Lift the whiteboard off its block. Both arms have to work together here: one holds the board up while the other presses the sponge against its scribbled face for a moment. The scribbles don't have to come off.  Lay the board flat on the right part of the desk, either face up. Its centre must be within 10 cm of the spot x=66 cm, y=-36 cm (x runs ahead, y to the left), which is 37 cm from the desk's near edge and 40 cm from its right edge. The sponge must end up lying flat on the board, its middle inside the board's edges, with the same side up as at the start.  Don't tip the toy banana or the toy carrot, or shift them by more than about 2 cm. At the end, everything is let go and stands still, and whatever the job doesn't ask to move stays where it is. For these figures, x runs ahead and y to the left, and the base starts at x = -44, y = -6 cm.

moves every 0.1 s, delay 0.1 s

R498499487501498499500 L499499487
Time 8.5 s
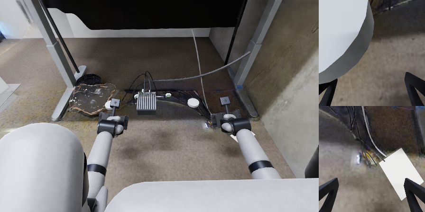C545 R584657385512566574597477504089e575604267 L443658381485567573598522501089e456605264

R498496475503496497500 L498498474
R497499463502495496500 L497502463
R496504458501495497500 L495508457497498499500
R494501461502494497500 L495506458498498499500e504509460
R494497463503494496500e505502457 L496499461e506507461
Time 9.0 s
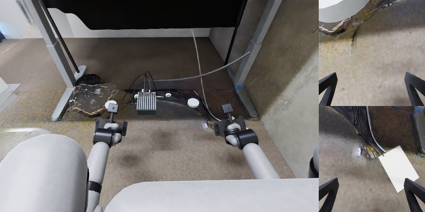C545 R583655372510562578596473509089e579606252 L443656369485565574598521501089e455607252

R496494464504494496500e504500457 L497498461499499499500
R495492464504493496500 L498498461
R494479466505490493500 L496485463498499498500
R493465469507486491500 L496471464498499497500
R492451482508484490500 L496457478
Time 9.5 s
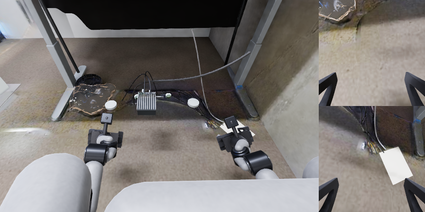C545 R580648355504555583591464519089e585604232 L442650352484566573598520504089e456609235

R492449491507485490500 L497453489500500498500
R491445498508485491500 L497449497500500498500
R491444500508485491500 L497448500501499498500
R490446500507485492500 L497446502501499498500
R490441500508483488500e581387541 L491445501499500500500e449455513
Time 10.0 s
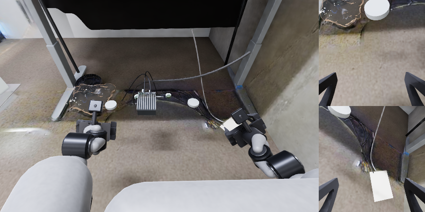C545 R578624351491543590579449533089e601591225 L441628347486566574599515506089e450606233

R488453502506487491500e547413533 L493459500500500501500
R482456499505486492500e516446510 L495461502500501500500
R492476496501492496500 L501476497499500500500
R497460500505492495500 L497465499499500498500
R497473500503494497500 L499472498500499499500
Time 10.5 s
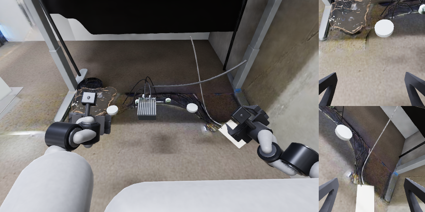C545 R574615351478537590565436541089e618572233 L438620348485566574599515506089e439601235

R498459502505492495500e493478489 L495463500500500499500
R499473501503495496500e492481492 L500472498500499500500
R500456503507493495500 L496462500500499499500
R497470501504494497500 L500472498500499500500
R501457503505493494500 L496463500500500499500
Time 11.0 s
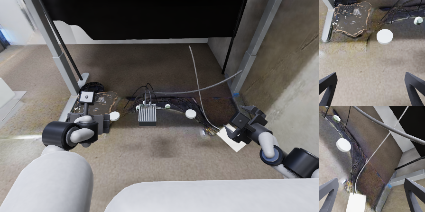C545 R571614350469532589554429544089e616575230 L437619348485566574599514507089e439601235

R500472501502495497500e496476497 L500471499501499499500
R497458502505492495500e494477493 L496463500500500498500
R499473500503495497500 L500472499500499499500
R500457503506492495500 L496463500500500499500
R500472501503494497500 L500473498500499500500
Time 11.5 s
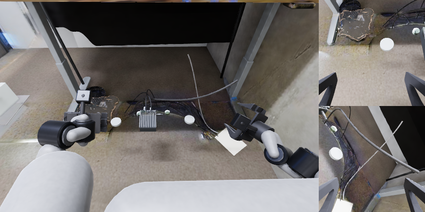C545 R570612350461529587543422545089e615576228 L436618348485566574599512509089e439601235

R498458502506492494500e497473499 L496463500500499499500
R499472501503495496500e496476500 L500472498500499499500
R500458503506493495500 L496462500500500499500
R501470503504495497500 L499471499501499500500
R499456504506492495500 L496463500500499499500
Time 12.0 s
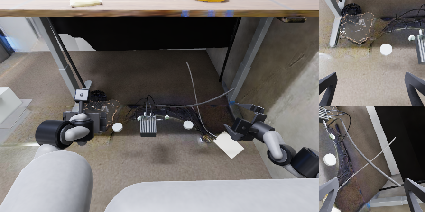C545 R568611350453527584532416544089e615577228 L434617348485565574599511510089e439601236

R499471502503495497500e498475503 L499472499
R498458504505492494500e497476503 L497463500
R500472503503495497500 L499472499501499500500
R500457506505493495500 L497462501500499498500
R500470504503495497500 L498471500501499499500
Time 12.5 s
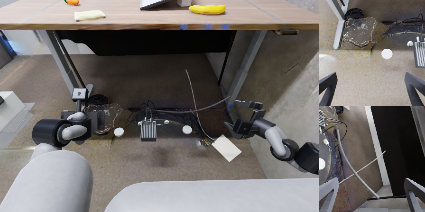C545 R566609350445525580521412542089e615577231 L433616348485565574599511511089e439601236

R497457505505493495500e501472507 L498462501500500498500
R499473504503496497500e499477506 L499471501501499500500
R498460506505493496500 L496462502500499499500
R501469505504495498500 L499471501501499499500
R500454509506493495500 L499462501
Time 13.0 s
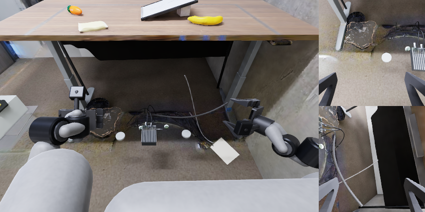C545 R564607351438524575511409539089e616576234 L432614348485565574599509512089e440602238

R497448509506491494500 L497452505500500498500
R498459507504493495500 L498461502500498499500
R498455510505494495500e504462515 L499456504502498499500
R497449510505492495500e505459517 L498454503500499498500
R498458508504494496500 L499464501500499499500
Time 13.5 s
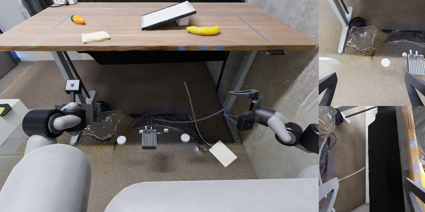C545 R562600354431524568499405533089e619572241 L431609350485566574599507513089e441602242

R499454510505494495500 L498456505502498499500
R496449509505491495500 L498453503
R496436512507489494500 L497443505500498499500
R497429515508489493500 L495435508502498499500
R496433513507489493500 L497438507502498498500
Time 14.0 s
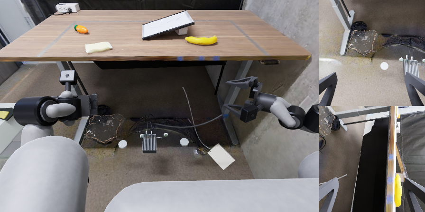C545 R560591358424525559487404524089e621565250 L430600352485566574599505515089e444603250

R496434513507490493500 L497439506502498498500
R497431514508490493500 L496441507505500499500
R499452509506494496500 L498461503499498499500
R498453510505494496500 L499463503501500499500
R498470504502496498500 L500474501496498498500
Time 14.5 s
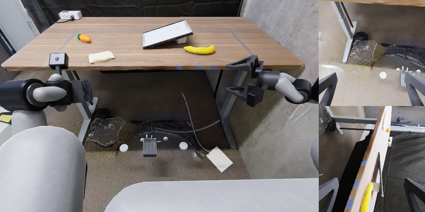C545 R557580363418528549474404511089e622557261 L428589355484561577598503517089e445602259

R498456509505494496500 L498465503500500499500
R499465507504496498500 L499473501497498498500
R498454509505494497500 L499462503501500499500
R498467505503495498500 L499473501497498499500
R499467507503496497500 L500472501496498499500
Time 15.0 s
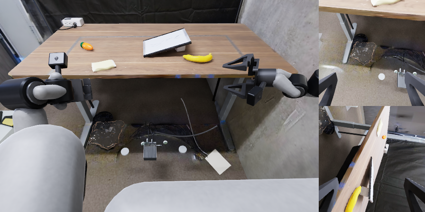C545 R556579365415530543468405504089e619560266 L427589356485562577598502518089e446602260

R497463506503495498500 L499470502497498498500
R498471504503496499500 L499477501497499498500
R500481504 L500487500497499499500
R500491501 L500495498e500496500
R501497500 L500498498e499504500
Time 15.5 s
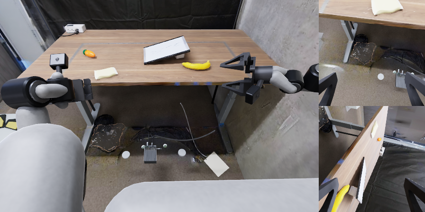C545 R555580367414531540465406498089e616563270 L427591358484563576598501520089e447602261

R501498499 Le499506501
R501498500 L500502499e498508501
L500502499e498509501
L500502499e498509501
Le498509501
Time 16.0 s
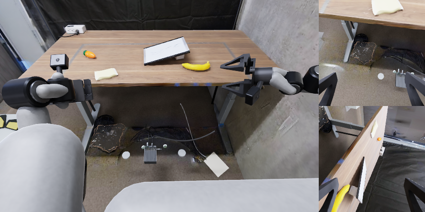C545 R556581367414531540465406499089e616564270 L427592357484564575598501520089e447602261

Le498508501
B505498501
B509496502
B514495504
B517494504
B518493505
B518493505
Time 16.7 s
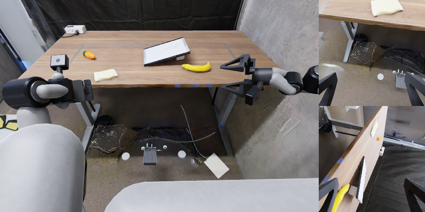C545 R555581367414531540466406499089e616564270 L427592357484564575598501520089e447602261

B518493505
B518493505
B518493506
B519493506
B519493505
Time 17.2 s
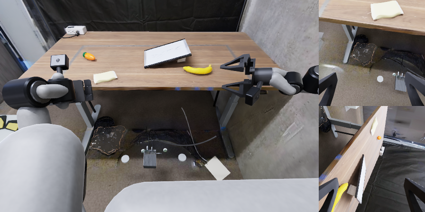C545 R555581367414531540466406499089e616564270 L427592357484564575598501520089e447602261

B519493505
B518493505
B518493505
B518493505
B518493506
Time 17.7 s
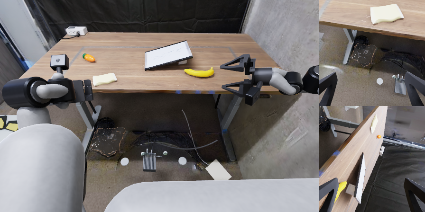C545 R555581367414531540466406499089e616564270 L427592357484564575598501520089e447602261

B518493506
B518493505
B518493505
B519493505
B519493505
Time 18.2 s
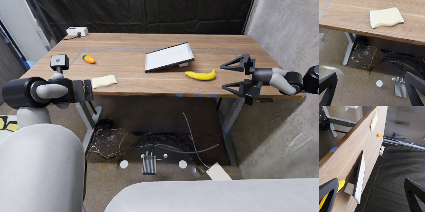C545 R555581367414531540466406499089e616564270 L427592357484564575598501520089e447602261

B519493506
B518493506
B518493505
B518493505
B518493505
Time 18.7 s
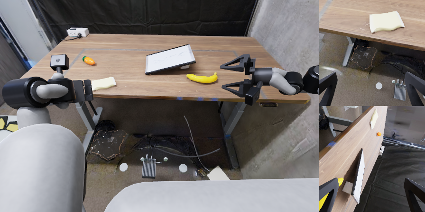C545 R555581367414531540466406499089e616564270 L427592357484564575598501520089e447602261

B518493505
B518493505
B518493506
B518493506
B519493506
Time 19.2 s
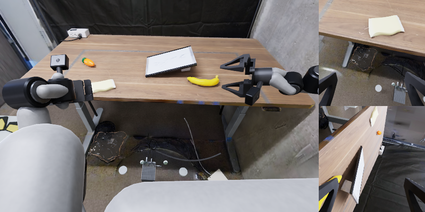C545 R555581367414531540466406499089e616564270 L427592357484564575598501520089e447602261

B519493505
B519493505
B518493505
B518493505
B518493505
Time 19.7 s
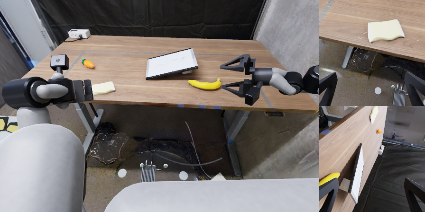C545 R555581367414531540466406499089e616564270 L427592357484564575598501520089e447602261

B518493506
B518493505
B518493505
B518493506
B518493506
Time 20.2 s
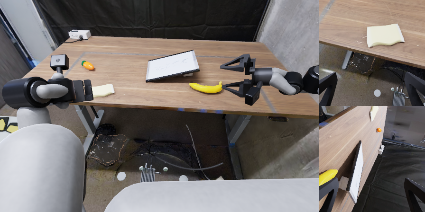C545 R555581367414531540466406499089e616564270 L427592357484564575598501520089e447602261

B519493505
B519493505
B519493505
B518493505
B518493506
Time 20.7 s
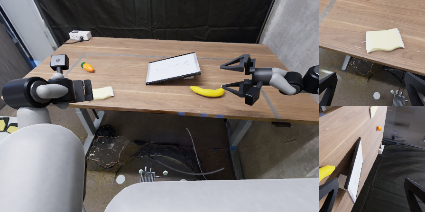C545 R555581367414531540466406499089e616564270 L427592357484564575598501520089e447602261

B518493506
B518493505
B518493505
B518493505
B518493505
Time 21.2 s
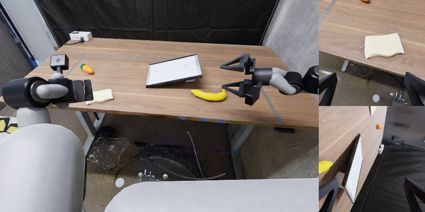C545 R555581367414531540466406499089e616564270 L427592357484564575598501520089e447602261

B518493506
B518493506
B518493505
B518493505
B518493505
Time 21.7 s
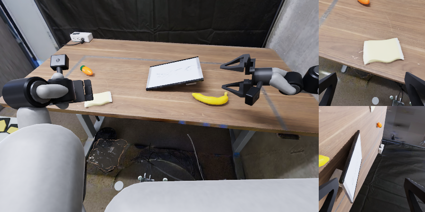C545 R555581367414531540466406499089e616564270 L427592357484564575598501520089e447602261

B519493505
B519493505
B519493506
B518493506
B518493506
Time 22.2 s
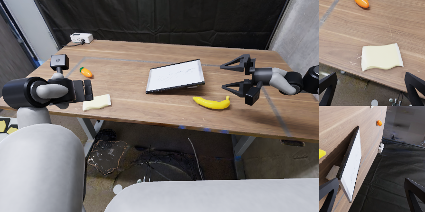C545 R555581367414531540466406499089e616564270 L427592357484564575598501520089e447602261

B518493505
B518493505
B518493505
B518493505
B518493505
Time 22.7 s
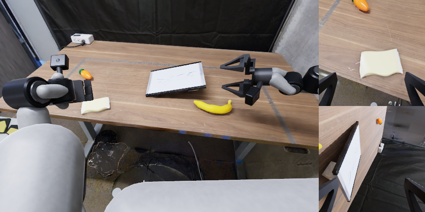C545 R555581367414531540466406499089e616564270 L427592357484564575598501520089e447602261

B518493505
B518493506
B518493506
B518493505
B518493505
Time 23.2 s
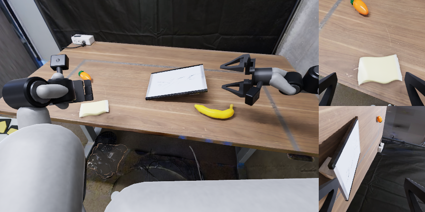C545 R555581367414531540466406499089e616564270 L427592357484564575598501520089e447602261

B518493505
B518493505
B518493506
B518493505
B514494504
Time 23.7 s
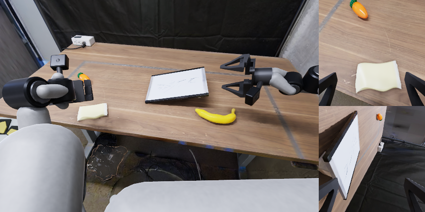C545 R555581367414531540466406499089e616564270 L427592357484564575598501520089e447602261

B509496502
B505498501
hold
hold
hold
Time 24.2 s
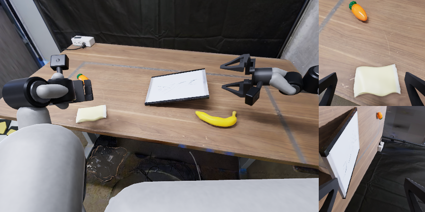C545 R555581367414531540466406499089e616564270 L427592357484564575598501520089e446602261

hold
R500502500499501500460 L500501500500504500500
R500504501499501500460 L500503500501509500500
R499505502500501500473 L499506501501515500500
R499507502500501501493 L497509500500518500500
R501510503 L498510500500520500500
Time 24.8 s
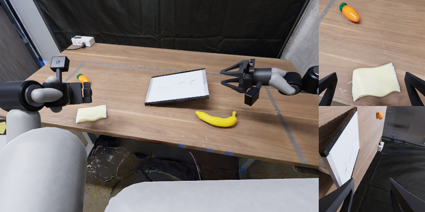C545 R555582367414531540466406499046e616565270 L427594358496563577600499506089e438598254

R501511504500502501500 L498509499500521501500
R500512503500502501500 L499510499499521501500
R499512503500502502500 L499510499499521501500
R501513505500503502500 L498510500500520501500
R501513505499503501500 L497510499500520501500
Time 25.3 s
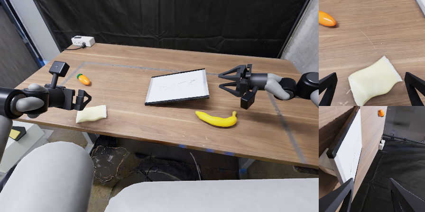C545 R555587369414529543467406499047e614569270 L427598358524563574596499471089e420584242

R500513504499502501500 L498510499500521501500
R500513504500502501500 L498508499500521501500
R500513504500502502500 L498508499500520501500
R500513504 L499508500500520501500
R500514504500502501500 L500510499500521500500
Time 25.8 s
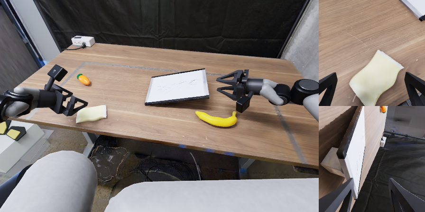C545 R556593371415528545469405501047e611573271 L425603358547562563580500440089e414573241

R499513503500502502500 L499508499500521500500
R499512503500502502500 L498504501501521501500
R500513504499503501500 L499502502502521501500
R499512504 L498501502502521501500
R500511503500502501500 L497500503502519501500
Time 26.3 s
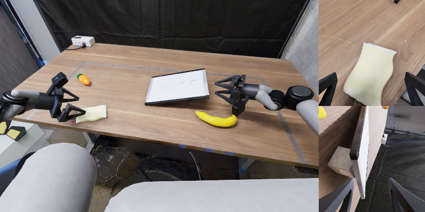C545 R555599372416526548471404502047e609577271 L425610357567562542554498416089e410566248

R500507502 L497494504502513501500
R500505502 L499492506503512500500
R501506503500502501500 L501499502502515500500
R501505502 L500502501501513500500
R499504502 L501498503502511499500
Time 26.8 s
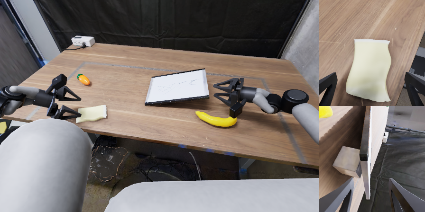C545 R556602373417525550472404502047e607579271 L423612357574563525532499405089e411563258

R500507502 L501497503503511499500
R500505502 L502497502502508500500e504494514
Re496505500 L503497501501504500500e500492507
Re497504499 L501495501
L497493503
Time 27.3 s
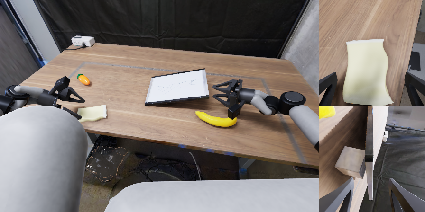C545 R555603374417524550473404502047e606580272 L425614357577562515520499402089e414564264

R500502499 L498494502
R500502499 L499495502
L500496501
L499497501
L499498501
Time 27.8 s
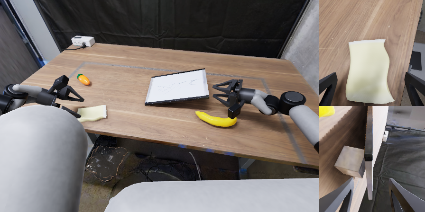C545 R555604374417525550473404502047e605581272 L424613357577562516521500402089e414564264

L500498500
hold
hold
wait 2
R495500503 L506506501
R490502506 L513511503
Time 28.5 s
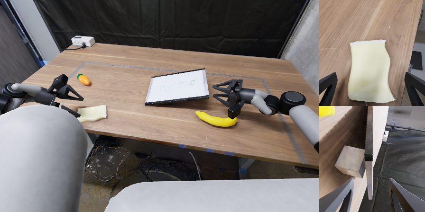C545 R555604374417525550473404502047e605581272 L424612358577562517521501402089e414564265

R486503509 L515515504
R486503509 L515518502
R492498508 L510512501e501496505
R494499508 L505510500e500493505
R493501508 L502507501
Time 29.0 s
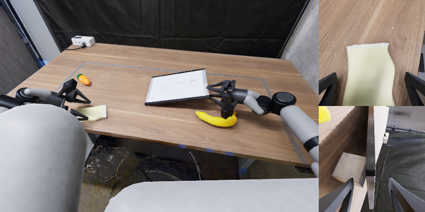C545 R550606376417525550473404503047e602583274 L430619359577561516520500402089e415566266

R491501508 L499503503
R494499506 L502503502
R496499506 L503506501
R495501506 L503508501
R494501506500501501500e493504504 L503508500e501497505
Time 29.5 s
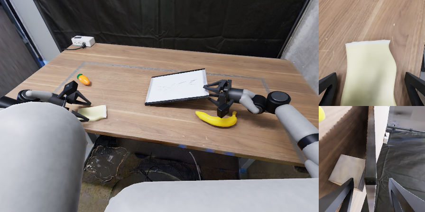C545 R547607378417525550473404503047e600584276 L429621359577562517521501402089e415565267

R493500506e493504504 L504508500e501496505
R496499505 L503504501
R500500503500501500460 L500499502500499500460
R501500502500501500460 L501499501500500500460
R500499502500500500465 L501500501500500500460
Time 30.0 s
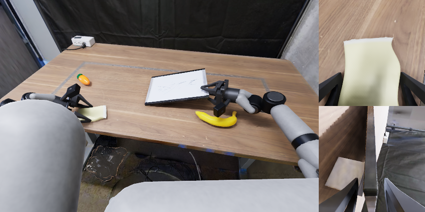C545 R545608379417524550474403503025e598585277 L430624359577562517521500402074e416565268

R500498502500500500485 L502500501500500500460
R501498502500501500490 L501500500499500500460
R500498501501500500490 L500500500499500500460
R499499501500500500490
hold
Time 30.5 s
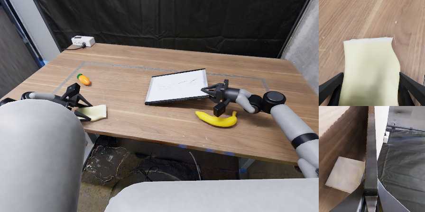C545 R545608380417524550474404503010e598585277 L430623359577562517521501402071e416564268

hold
hold
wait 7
R501493500 L504486502
R501488500 L508473503
R500486500 L512461506
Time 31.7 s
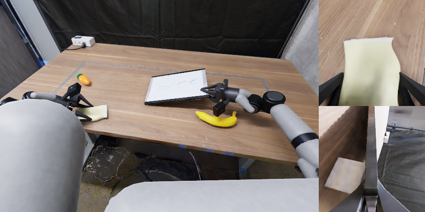C545 R545607380417525550474404505010e598585277 L432622359577562515521498402071e415563268

R498485500502500501490 L507460507502499500490
R498483500502500503490 L508460506
R498485500502500504490 L512464506
R498488499502500505490 L516465508
R498489499502500506490 L518465509502500499490
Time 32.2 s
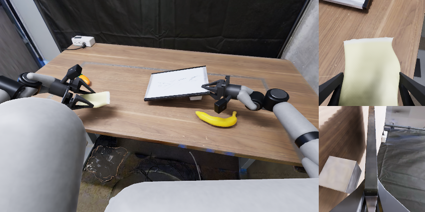C545 R545603380417523551476403505010e599584277 L438604362578561515520499402071e412554266

R497486499503500508490 L522468511
R496487499503500509490 L524472512
R496488499503500509490 L528473512
R496490498502499509490 L531475514502500498490
R497491498502499508490 L534479514
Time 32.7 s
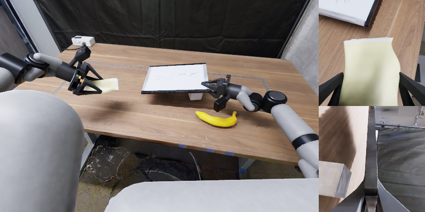C545 R543599380415512552487401502010e598586276 L448591367578561516521499402071e412549268

R498492498501500508490 L535482514
R498492498502500507490 L535484515502501499490
R499492498502500506490 L535484516
R499494499501499505490 L536486515
R499495499501499503490e491507500 L536488515502501499490
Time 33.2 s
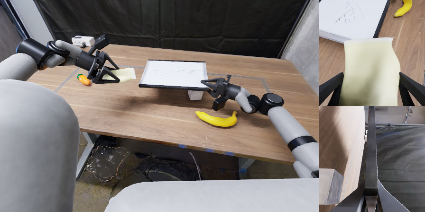C545 R542597380415503552497400501010e596587276 L464585374579559515520499402071e416551275

R499494499e491508500 L537488516
R499495499 L537490516
R497498496 L535493516501499498490
R498498497 L536494516
R498497497 L536496516
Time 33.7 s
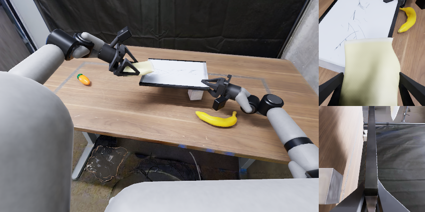C545 R543597380415502552499400501010e594589276 L482581381581557515518499402071e423554285

R499497498 L537497516502501499490
R499497499 L537496516
L537497516
L536497515501500499490
Re495504499 L533497514
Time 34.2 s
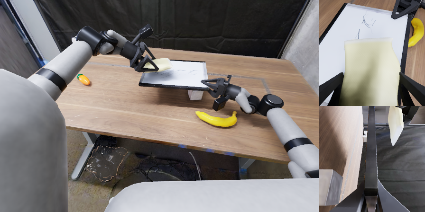C545 R543596380414502551499400501010e594589276 L499582388581556514517500401071e433556294

Re494504500 L527498512502499498490
L522498510
L513499507
L511498506
L510498507
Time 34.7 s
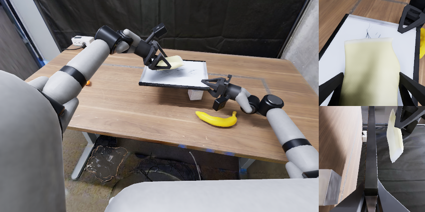C545 R543596380414501552499400500010e592590276 L510582392582555514517500401070e441557299

L510499506
L509498505
L507498505
L507498505
L507499505
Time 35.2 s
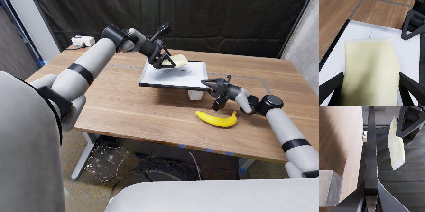C545 R542596379414501551499400501010e592591276 L514582394582555515517500401070e444556301

L506499505
L503498504
L501498502
L500498502
L500499502
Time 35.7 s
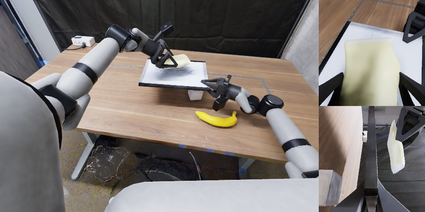C545 R543596380414501551499400500010e592591276 L516582395582555515517500402070e446556302

L499499502
L500498502
L499499501
L499499501
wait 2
L500505500
L500510500
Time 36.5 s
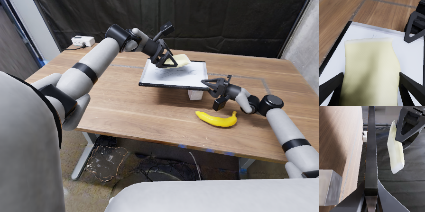C545 R543596380414501551499400500010e592591276 L516582396582555516518501402070e446557302

L500514500
L501517500
L501518499
L502515499
L502509499
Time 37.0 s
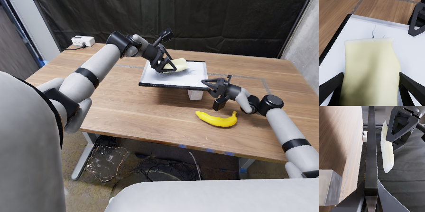C545 R543596380414501551499400500010e592591276 L516588396582555516518501402070e447558302

L502508499
L502508499
L502510499
L502508499
L502507499
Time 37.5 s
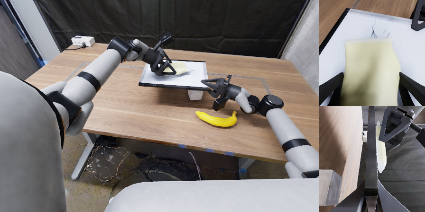C545 R543596380414501551499400500010e592591276 L516592396582555516518501402070e447560302

L502506500
L501508499
L501509499
L501507499
R500498500 L501505499
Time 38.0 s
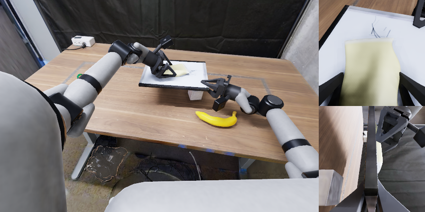C545 R543597379414502551498400501010e592591276 L516594396582555516518502402070e448561301

R500497500 L501503499
R500497500 L501503499
R500497500 L501502499
R500497500 L501502499
R500497501
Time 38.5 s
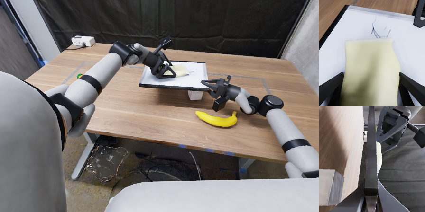C545 R543597379414502551498400501010e592591276 L516595396582555516518502402070e448561302

R500497501
R500497501
R500497501
R500497501
R500497500
R500497501
R500497500
R500497500
R500497500
R500498500
R500498500
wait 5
L499498499499501505490
L499496499497501510490
L499494500498500508520
L499494501499500503520
R500502500 L499497500499500500519
R500503501 L498497500
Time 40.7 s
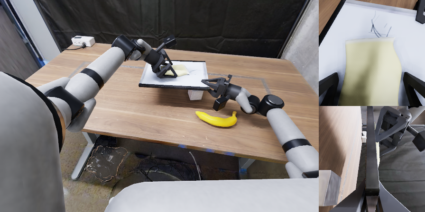C545 R543596379414500551499400500010e592591276 L516594396578561515517502402087e449558303

R500503501 L498486499500499499500
R500502501 L496474498
R500502501 L489466495501498496500
R501505500 L476467496502496495500
R512506499498504499490 L465474497503495494500
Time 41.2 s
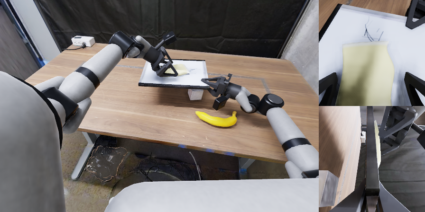C545 R542595379414500551500400499010e593591275 L514586393580558515518501402089e444558300

R523506498498508498490 L459486495501494495500
R522504497499507498490 L469494496500496496500
R525508495497508498490 L473491497502497497500
R531507495497510498490 L474485496503497496500
R536504495498511497490 L474483495503497495500
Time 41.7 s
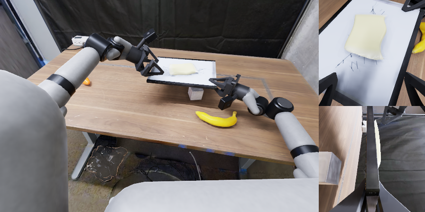C545 R552594380421501561499400500010e595592270 L501585389582553519523499403089e434559293

R537508495497512496490 L468488497503496496500
R535505494498511497490 L470489496503497496500
R534506495498511498490 L472487496503497496500
R535507495497511497490 L475486497503497496500
R536506495497512497490 L479486496503498496500
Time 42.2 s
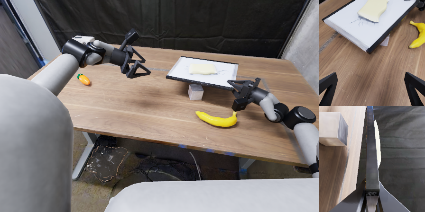C545 R571595379435506576495400503010e598594260 L487584386585547525528499404089e426561286

R535504495497511497490 L482487497502498497500
R534505495497511497490 L489488499
R535506494497511497490 L496488501
R535506495498511497490 L501487501503501499500
R534509495497510497490 L501486502503501499500
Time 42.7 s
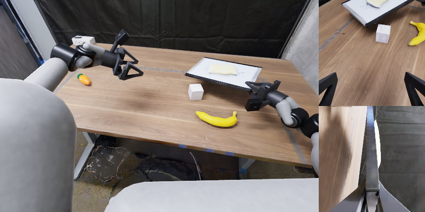C545 R589596378452510587492401507010e599595253 L482583385585545527531498405089e423561282

R534510496497510496490 L500487502
R525509497497507496490 L500487502
R520515498496504496490e508493497 L501490501
R518519498494502496490 L500493500
R520519499495502495490 L500495500
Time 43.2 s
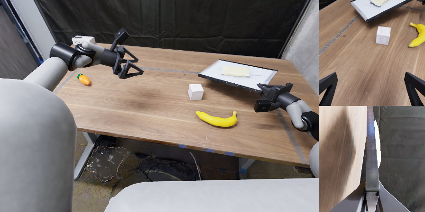C545 R601599377463515592488401511010e600594251 L482582385586544527531499405089e423561282

R511514499496501497490 L500497500
R506510500498500498490 L500498501
R503510500498499498490
R504511500498499498490
R503510499498500498490
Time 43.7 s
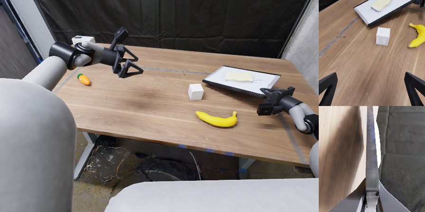C545 R606604377466520592485402515010e602593251 L482581385586544527530500405089e423561282

R501508499
R500509499
R500511499
R501510499
R501506499
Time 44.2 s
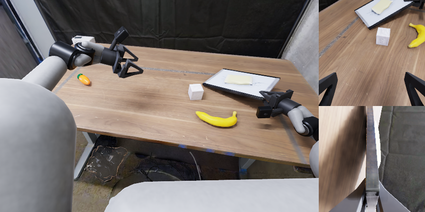C545 R607608377466521592484403516010e603592252 L482581385586544527530500405089e423561282

R500503500
R500503500
R500503500
R500503499
R500503499
R500503499
R500502499
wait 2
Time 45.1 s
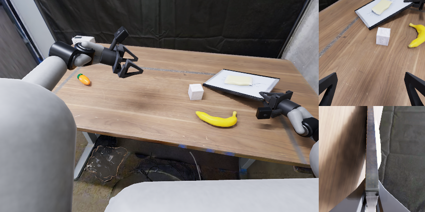C545 R607609377466521592484403516010e603592252 L482581385586544527530500405089e423561282

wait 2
R499503500496500499540
R498504501494500498540
R498505502491501496540
R496503503489501495540
R497504503488501495539
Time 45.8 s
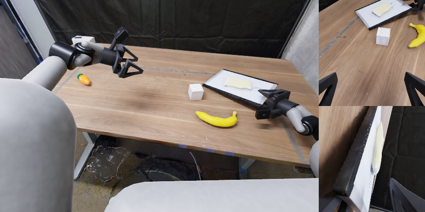C545 R606612377468534588479406528063e603592252 L482581385586544527530500405089e423561282

R498505503488502496526
R498503503490502496510
R497500503493501497500
R501499496496500498500
R503498489
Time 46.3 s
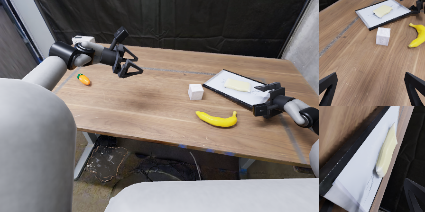C545 R606614378471548583474413542088e605590252 L482581385586544527530500405089e423561282

R506497484
R505503481
R504503481
R504499482
R504489483
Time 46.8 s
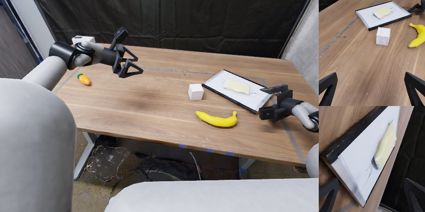C545 R609612372472548583474413542088e606590247 L482581385586544527530500405089e423561282

R503485483
R503473485
R502467485
R501467487
R500474489
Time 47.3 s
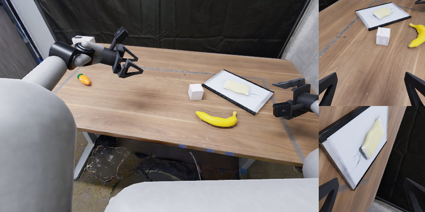C545 R612599365472548583474413541088e606589241 L482581385586544527530500405089e423561282

R499489492
R499498496
R498504498
R498503498
R498503498
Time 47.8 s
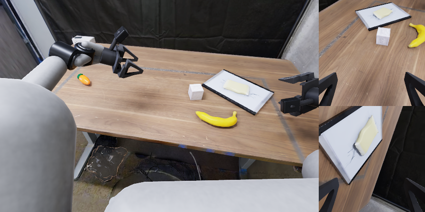C545 R612593363472548583474413541088e607588240 L482581385586544527530500405089e423561282

R498503498
R498502498
hold
hold
hold
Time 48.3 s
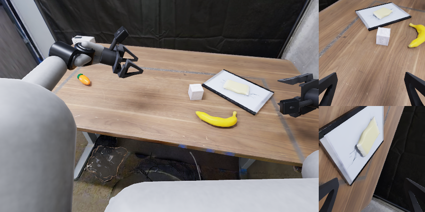C545 R612594362472549583474413542088e607588240 L482581385586544527530500405089e423561282

hold
hold
hold
hold
hold
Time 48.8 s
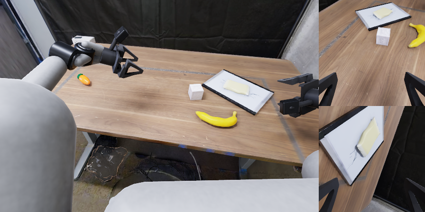C545 R612594362472549583474413542088e607588240 L482581385586544527530500405089e423561282

hold
hold
hold
hold
hold
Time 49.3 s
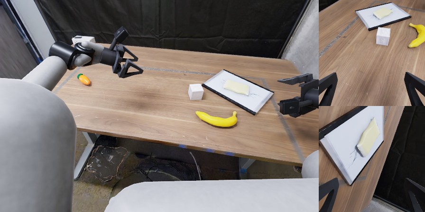C545 R612594362472549583474413542088e607588240 L482581385586544527530500405089e423561282

done
